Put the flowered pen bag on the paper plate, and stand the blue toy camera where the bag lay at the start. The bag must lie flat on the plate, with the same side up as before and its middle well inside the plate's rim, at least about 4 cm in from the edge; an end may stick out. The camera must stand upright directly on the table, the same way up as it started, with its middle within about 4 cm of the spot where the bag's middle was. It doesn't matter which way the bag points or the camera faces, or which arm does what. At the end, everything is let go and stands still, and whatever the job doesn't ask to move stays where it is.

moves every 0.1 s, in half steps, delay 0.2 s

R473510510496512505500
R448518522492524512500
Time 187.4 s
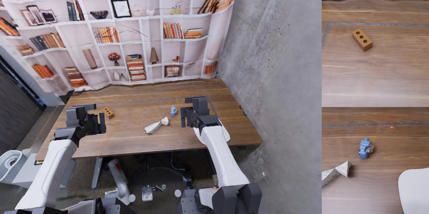C545 R537652368490567573599503511073 L412650359492565576599501510073

R445522526489526513500
R443536531485534514500
R440540532485540514500
R447536526485538512500
R447538526485540514500
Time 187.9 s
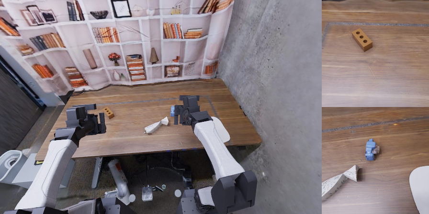C545 R526653372493569572599510501073 L412650359492565576599501510073

R443538529485544514500
R446536528487538513500
R440540526485538514500
R440542528485542514500
R442538527487536513500
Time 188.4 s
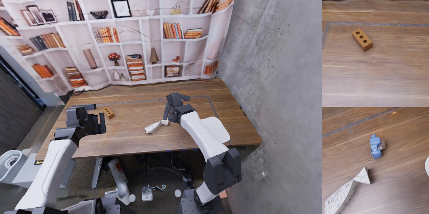C545 R513658378500575566596518479073 L412650359492565576599501510073

R438542525487538514500
R436542527485540514500
R440538528487536513500
R435544529489534513500
R433548528488534511500
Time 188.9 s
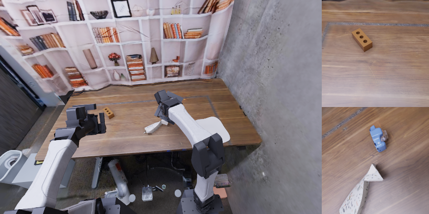C545 R501662383506580559587524458073 L412650359492565576599501510073

R426550530488534511500
R426558530485536512500
R438560527485538512500
R449556525487536513500
R468546514491526508500
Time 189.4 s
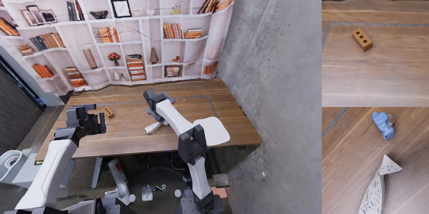C545 R487667389509585551575528440073 L412650359492565576599501510073

R478548507490518503500
R486552504486510497500
R489558502485506495500
R491560501484504492500
R494558498486504493500
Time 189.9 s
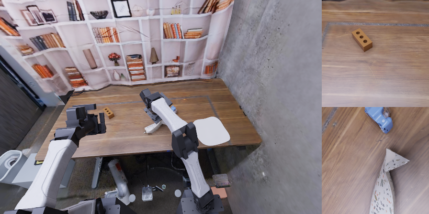C545 R483672393512588547565529429073 L412650359492565576599501510073

R494552500487504494500
R494550498487502494500
R494550500487502494500
R496548499487502494500
R498544495489502496500
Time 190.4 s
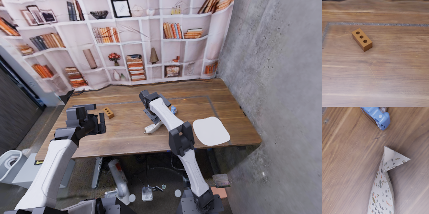C545 R482676394515589542564524427073 L412650359492565576599501510073

R498540493489502496500
R498536493491502497500
R498536493491500497500
R498538493491500497500
R498538493491500497500
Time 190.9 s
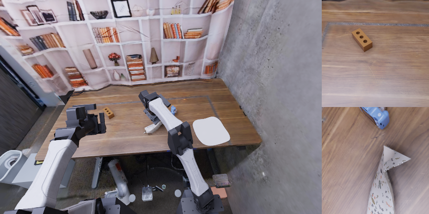C545 R482677394515590541563523426073 L412650359492565576599501510073

R498538493491500497500
R498538493491500497500
R498538493491500497500
R498536493491500497500
R500528494492500497500
R499516496
R501508496
R501506496
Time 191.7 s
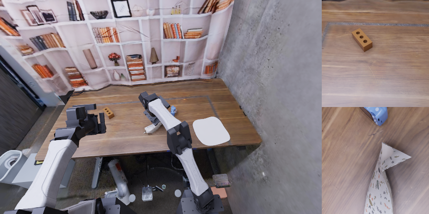C545 R481681394516591538564520426073 L412650359492565576599501510073

R501506496
R501506496
R501506496
R501506496
R501506496
R501506496
R501506496
R501504496
R501504496
R501504496
R501504496
R501532504493500496500
R499558510490500492500
R502574518488500492500
R508568520490500492500
R507532517
R510516520498500499500
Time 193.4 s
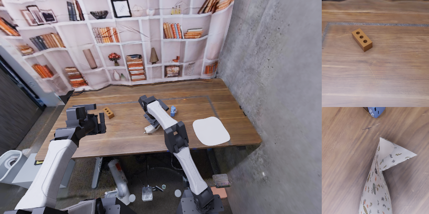C545 R481694394521593531564511424073 L412650359492565576599501510073

R514510522498500499500
R516518522
R516520516497498497500
R513518511
R509514511
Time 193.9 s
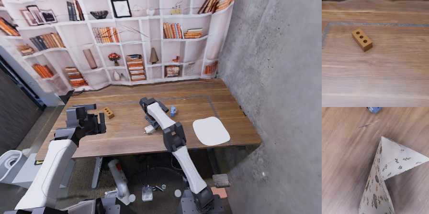C545 R482699397522593528563508423073 L412650359492565576599501510073

R511510512
R512508515
R514512509
R515516505
R516520503
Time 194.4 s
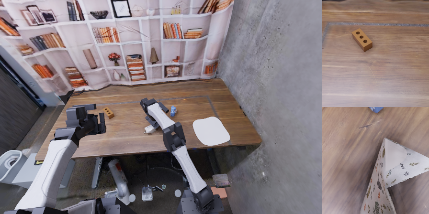C545 R482701398522593529563508423073 L412650359492565576599501510073

R513512505
R512510502
R512508502
R514508503
R514510503
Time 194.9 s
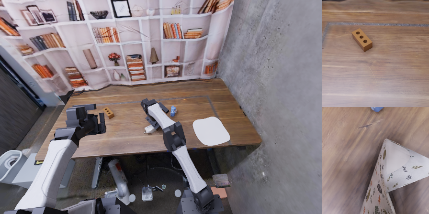C545 R482703398522593528564508424073 L412650359492565576599501510073

R513508505
R514510503
R513508505
R514508503499500497460
R513510505499500497460
R511508506500500500460
R511508506500500500460
R511508506500500500460
R511508506500502500460
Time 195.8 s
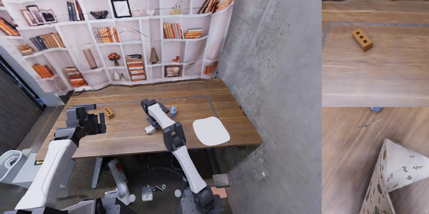C545 R483703398522593528565507424054 L412650359492565576599501510073

R511460506506502502490
R510410508511500506490
R521368507516500508490
R528328516527500513490
R525352519525500513490
R547372510518500508490
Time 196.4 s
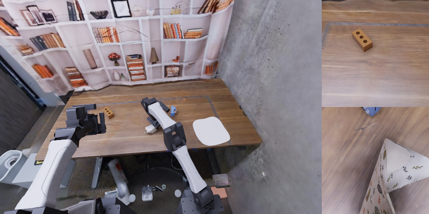C545 R484698397523594527564507424054 L412650359492565576599501510073

R567402502508498501490
R585422493499496497490
R570436494
R569442496503494499490
R573446489501494498490
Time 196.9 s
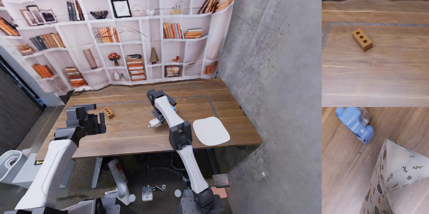C545 R496683399522593529562509422054 L412650359492565576599501510073

R583448486500492500490
R570450492502494501490
R577452492506494500490
R577454490508494501490
R584454482508492501490
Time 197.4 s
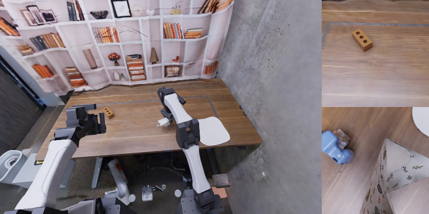C545 R509682397524594524562505421054 L412650359492565576599501510073

R570452488508492501490
R574452487508492501490
R576456488508492501490
R586460485506492500490
R572460489508494501490
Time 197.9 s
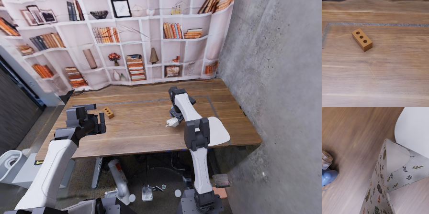C545 R523681396523594524562505422054 L412650359492565576599501510073

R572460489508492501490
R575460485508492501490
R582460484508490501490
R570460486509492499490
R572460487509492499490
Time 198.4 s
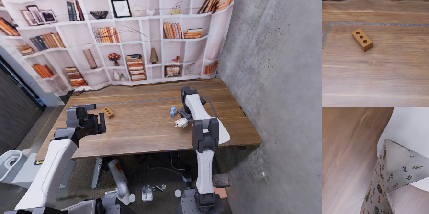C545 R539681394522595524562505421054 L412650359492564576599501510073

R574462487509492499490
R581462485509490499490
R568462485509492499490
R571464484510492497490
R573466485510492497490
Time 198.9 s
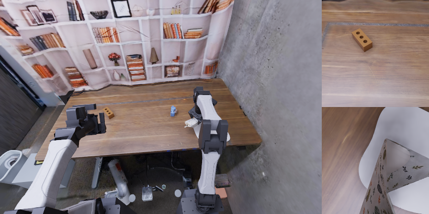C545 R556681392522595524561506421054 L412650359492564576599501510073

R579470485507490498490
R567468485508492496490
R561488489508492496490
R558508490510492497490
R556522485505490498490
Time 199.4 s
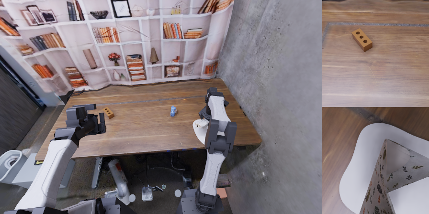C545 R570681391521595524561507421054 L412650359492564576599501510073

R546512482503492497490
R532512488505494498490
R515518493505492498490
R506520489503494497490
R508514490503494497490
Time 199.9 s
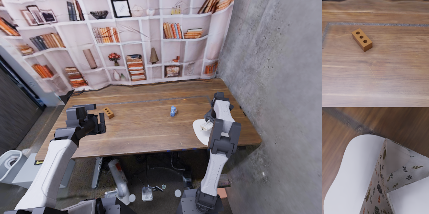C545 R578689390521594527562508422054 L412650359492564576599501510073

R511508493503496497490
R511504493
R513502494
R511506493
R511506493
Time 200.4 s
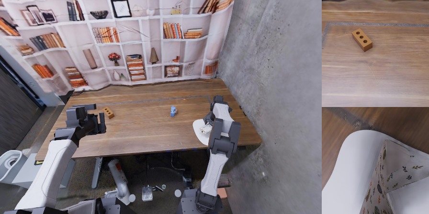C545 R578694390521594527563509423054 L412650359492564576599501510073

R511508493
R509506492
R509502492
R509500492
R509498492
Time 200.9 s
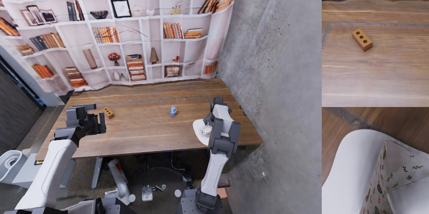C545 R578697390521594528563509423054 L412650359492564576599501510073

R509498492
R509496492
R509498492
R508496494
R508496494
R508496494
R508496494
R508496494
R508496494
R508494496
R503492499
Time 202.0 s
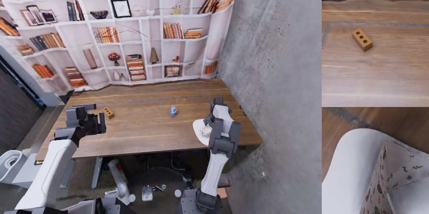C545 R579697389521594528563509423054 L412650359492564576599501510073

R502490501
R499490502
R499490502
R499490502
R501490503
R499490502
R499490502
R501490503
R499490502
R499490502
R499490502
R501496503
R501504503
R500508500
R499508497
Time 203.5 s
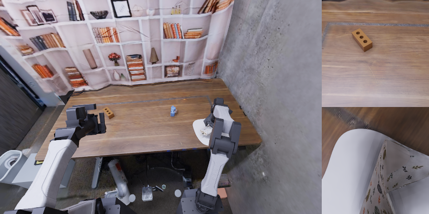C545 R579698389521594528564509424054 L412650359492564576599501510073

R499504497500500500521
R500500500500500500521
R500498500500500500520
hold
hold
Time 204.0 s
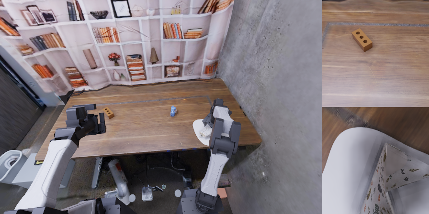C545 R579699389521594528564509424074 L412650359492564576599501510073

hold
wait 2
R499454497
R496410494
R496368505510490495500
R502336524525478488500
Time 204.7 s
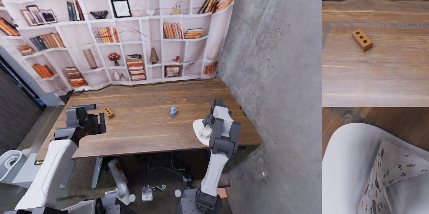C545 R578699386520595523564506423074 L412650359492564576599501510073

R479344531529466484500
R454364535529458484500
R429416539522460486500
R409454543517462489500
R410474545514468490500
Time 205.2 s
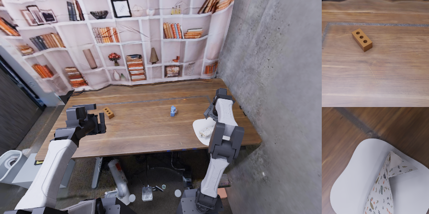C545 R576676388521591535574508433074 L412650359492564576599501510073

R416480543514472490500
R417486539512474489500
R419492538512474489500
R420498536508476488500
R423504535506476487500
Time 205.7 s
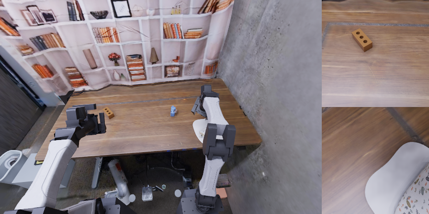C545 R556673398515586548588510454074 L412650359492564576599501510073

R424510535506478487500
R424514544507478486500
R423516546507478486500
R424510548509480486500
R426508551511480487500
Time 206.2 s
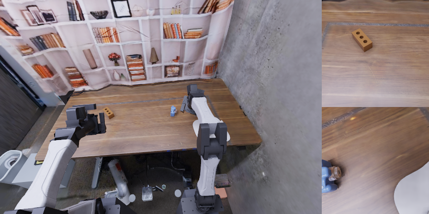C545 R542675404511583554595508469074 L412650359492564576599501510073

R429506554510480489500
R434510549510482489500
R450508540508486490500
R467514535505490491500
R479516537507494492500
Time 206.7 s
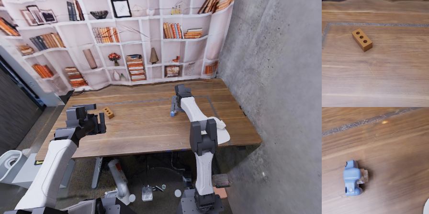C545 R527678412506580559598505483074 L412650359492564576599501510073

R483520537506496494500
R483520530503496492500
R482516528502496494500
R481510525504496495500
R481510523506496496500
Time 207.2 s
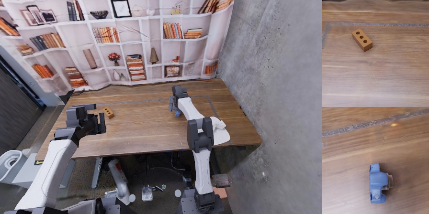C545 R525682416506579561599503487074 L412650359492564576599501510073

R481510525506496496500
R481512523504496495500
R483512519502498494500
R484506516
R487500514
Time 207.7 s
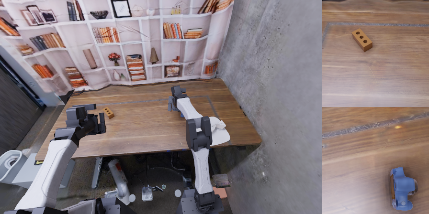C545 R524684419505579561599502489074 L412650359492564576599501510073

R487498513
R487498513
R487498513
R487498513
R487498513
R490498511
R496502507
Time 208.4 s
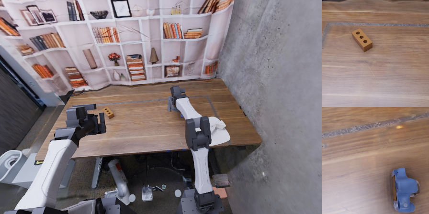C545 R523685419506578562599502489074 L412650359492564576599501510073

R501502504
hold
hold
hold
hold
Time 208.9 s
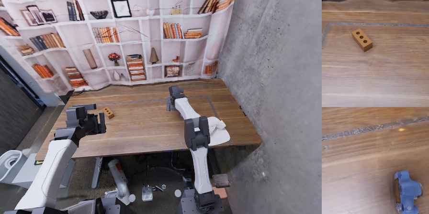C545 R522684420506578563599501489074 L412650359492564576599501510073

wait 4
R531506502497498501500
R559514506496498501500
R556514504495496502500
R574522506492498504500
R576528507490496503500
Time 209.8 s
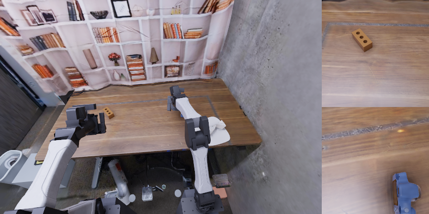C545 R525685421506578563600500490074 L412650359492564576599501510073

R556526504492494504500
R542536514492494506500
R528542522492492506500
R515538518492494506500
R512544515492494506500
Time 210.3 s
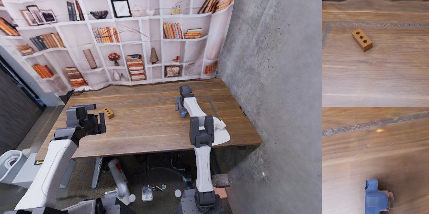C545 R538689425507580560599499490074 L412650359492564576599501510073

R509536516494496506500
R508532520496496505500
R508528513494498504500
R509526510494498504500
R510522508496500505500
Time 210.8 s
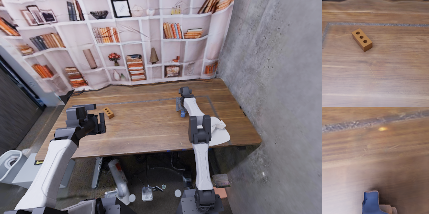C545 R539698430505582557600499493074 L412650359492564576599501510073

R509518505
R511516506
R509512503
R509514503
R509516503
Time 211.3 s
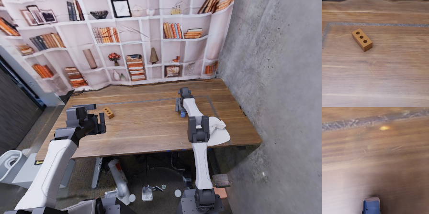C545 R539701432505582557600499493074 L412650359492564576599501510073

R510514501
R510512497496500505500
R510508495496500505500
R510504495
R510504495
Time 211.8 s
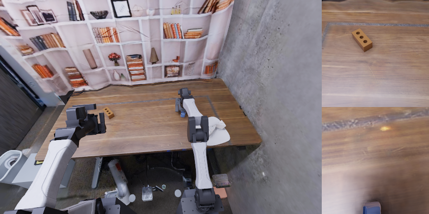C545 R539703433505582557600499493074 L412650359492564576599501510073

R510506495
R510506495
R511508493
R511508493
R511508493
R509508492
R509508492
R509508492
R509508492
R509508492496500505500
R509508492
R506508494
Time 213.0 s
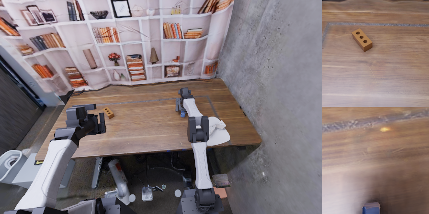C545 R539702433504582557600500493074 L412650359492564576599501510073

R501508492
R498506493
R500508494
R500506494
R500506494
R500506494
R500506494
R500506494
R500506494497500501460
R500506494497500501460
R500506494497500501460
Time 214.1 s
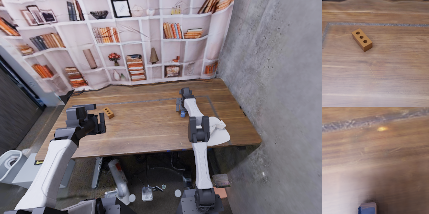C545 R540702433504582557600500493067 L412650359492564576599501510073

R500506494497500501460
R500506494497500501460
R500506494497500501460
R500464494
R500420494
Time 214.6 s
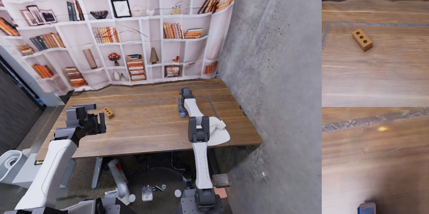C545 R540702433504582557600501493046 L412650359492564576599501510073

R493378502508500501490
R486350523527500501490
R456366500523490501490
R427374471513482500490
R407384464512476502490
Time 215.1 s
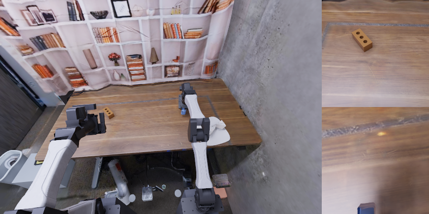C545 R540692431503584554600501493046 L412650359492564576599501510073

R391398465512472502490
R397418463510472501490
R408440460508474501490
R414452456508476501490
R417450459512476502490
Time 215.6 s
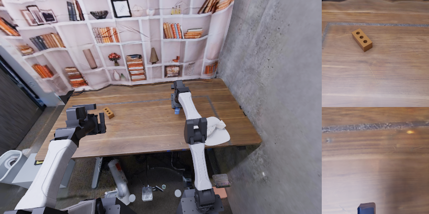C545 R524683423496585552600501507046 L412650359492564576599501510073

R413444458514476503490
R411438459514476503490
R411438457514476503490
R411446459513474505490
R411452457513474505490
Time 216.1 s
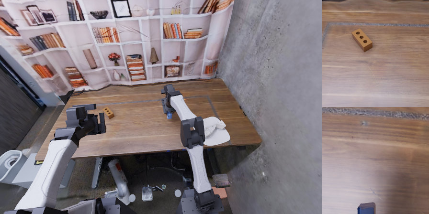C545 R509684414489586550598500521046 L412650359492564576599501510073

R415456458513476505490
R421474460511476504490
R426488462511478504490
R434496465511480504490
R452510473509486503490
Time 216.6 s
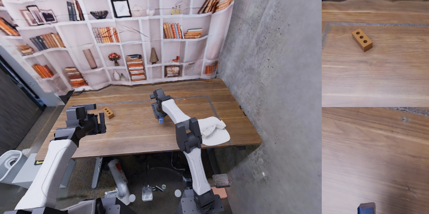C545 R493687407481585549593501536046 L412650359492564576599501510073

R466510482509492505490
R478504490509496505490
R481498494509498503490
R480488495511498504490
R480486495509498503490
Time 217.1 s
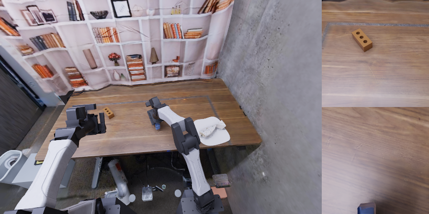C545 R487698402477585548591501542046 L412650359492564576599501510073

R484486497508498503490
R485482501509498503490
R485484501509498503490
R488488498508498503490
R488490498506498502490
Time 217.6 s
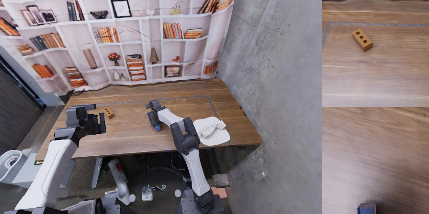C545 R486702402476584549591501542046 L412650359492564576599501510073

R490496492
R490496492
R491496490
R491496489
R491496489
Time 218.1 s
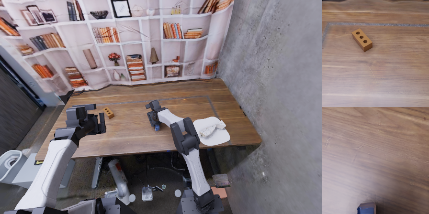C545 R486702403475582551591501542046 L412650359492564576599501510073

R491496489
R491496489
R493496489
R494496494
R497496497
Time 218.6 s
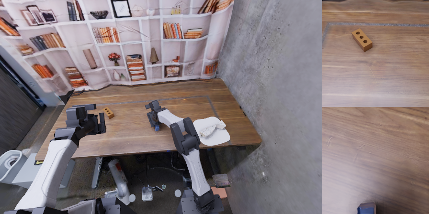C545 R485702403475582551590501543046 L412650359492564576599501510073

R498496499
R498496499
R498496499
R498496499
R498496499
R498496499
R500496500
R500496500
hold
R500496500
R500496500
R500496500
R500496500
R500496500
hold
R500496500
hold
R500496500502502501529
R502496501500502500529
R502496501500500500528
R499492508503502503508
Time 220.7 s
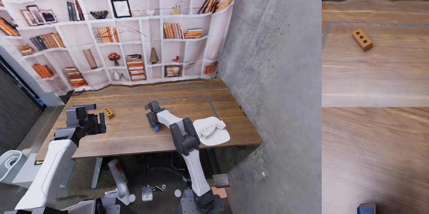C545 R485703401475583550590500544057 L412650359492564576599501510073

R501490511
R502490511
R502490513
R504466506
R509440499
R511418491506502502500
R508398494509502505500
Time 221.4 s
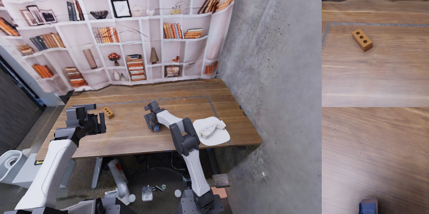C545 R486703399477585547590500544075 L412650359492564576599501510073

R513388487511502506500
R515382480513502506500
R517378474513502506500
R521382465511502506500
R513422479507502504500
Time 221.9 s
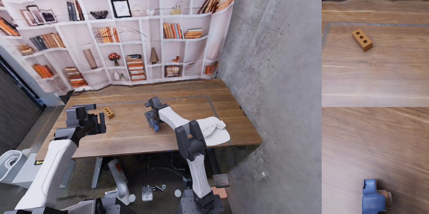C545 R489687393476585548590500544075 L412650359492564576599501510073

R505460498507502504500
R502488507
R501496509
R501494509
R501494511
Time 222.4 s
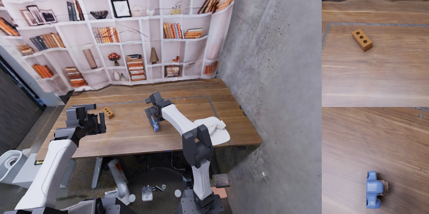C545 R491675388475583550590500544075 L412650359492564576599501510073

R501494511
R501494511
R501494511
R501494511
R501494509
R501494509
R502494507
R502496507
R502496507
R502496507
R502496507
R502496507
R502496505
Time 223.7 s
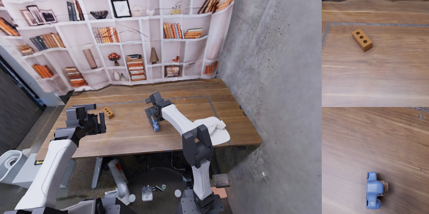C545 R490675388475583550590501544075 L412650359492564576599501510073

R502496505
R503496503
R501496503
R501496503
R501496503
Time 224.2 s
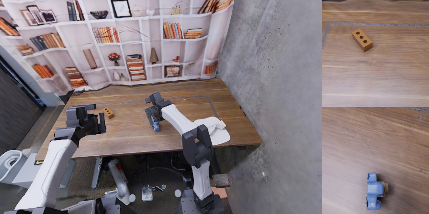C545 R490675389475582551590501544075 L412650359492564576599501510073

R501496503
R501496503
R499496502
hold
hold
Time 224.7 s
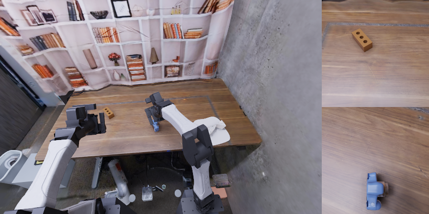C545 R490675389475582551590501544075 L412650359492564576599501510073

hold
R499496502
hold
R499496502
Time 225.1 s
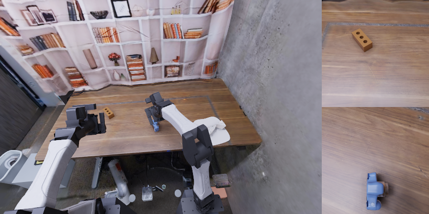C545 R490675389475582551590501544075 L412650359492564576599501510073

done
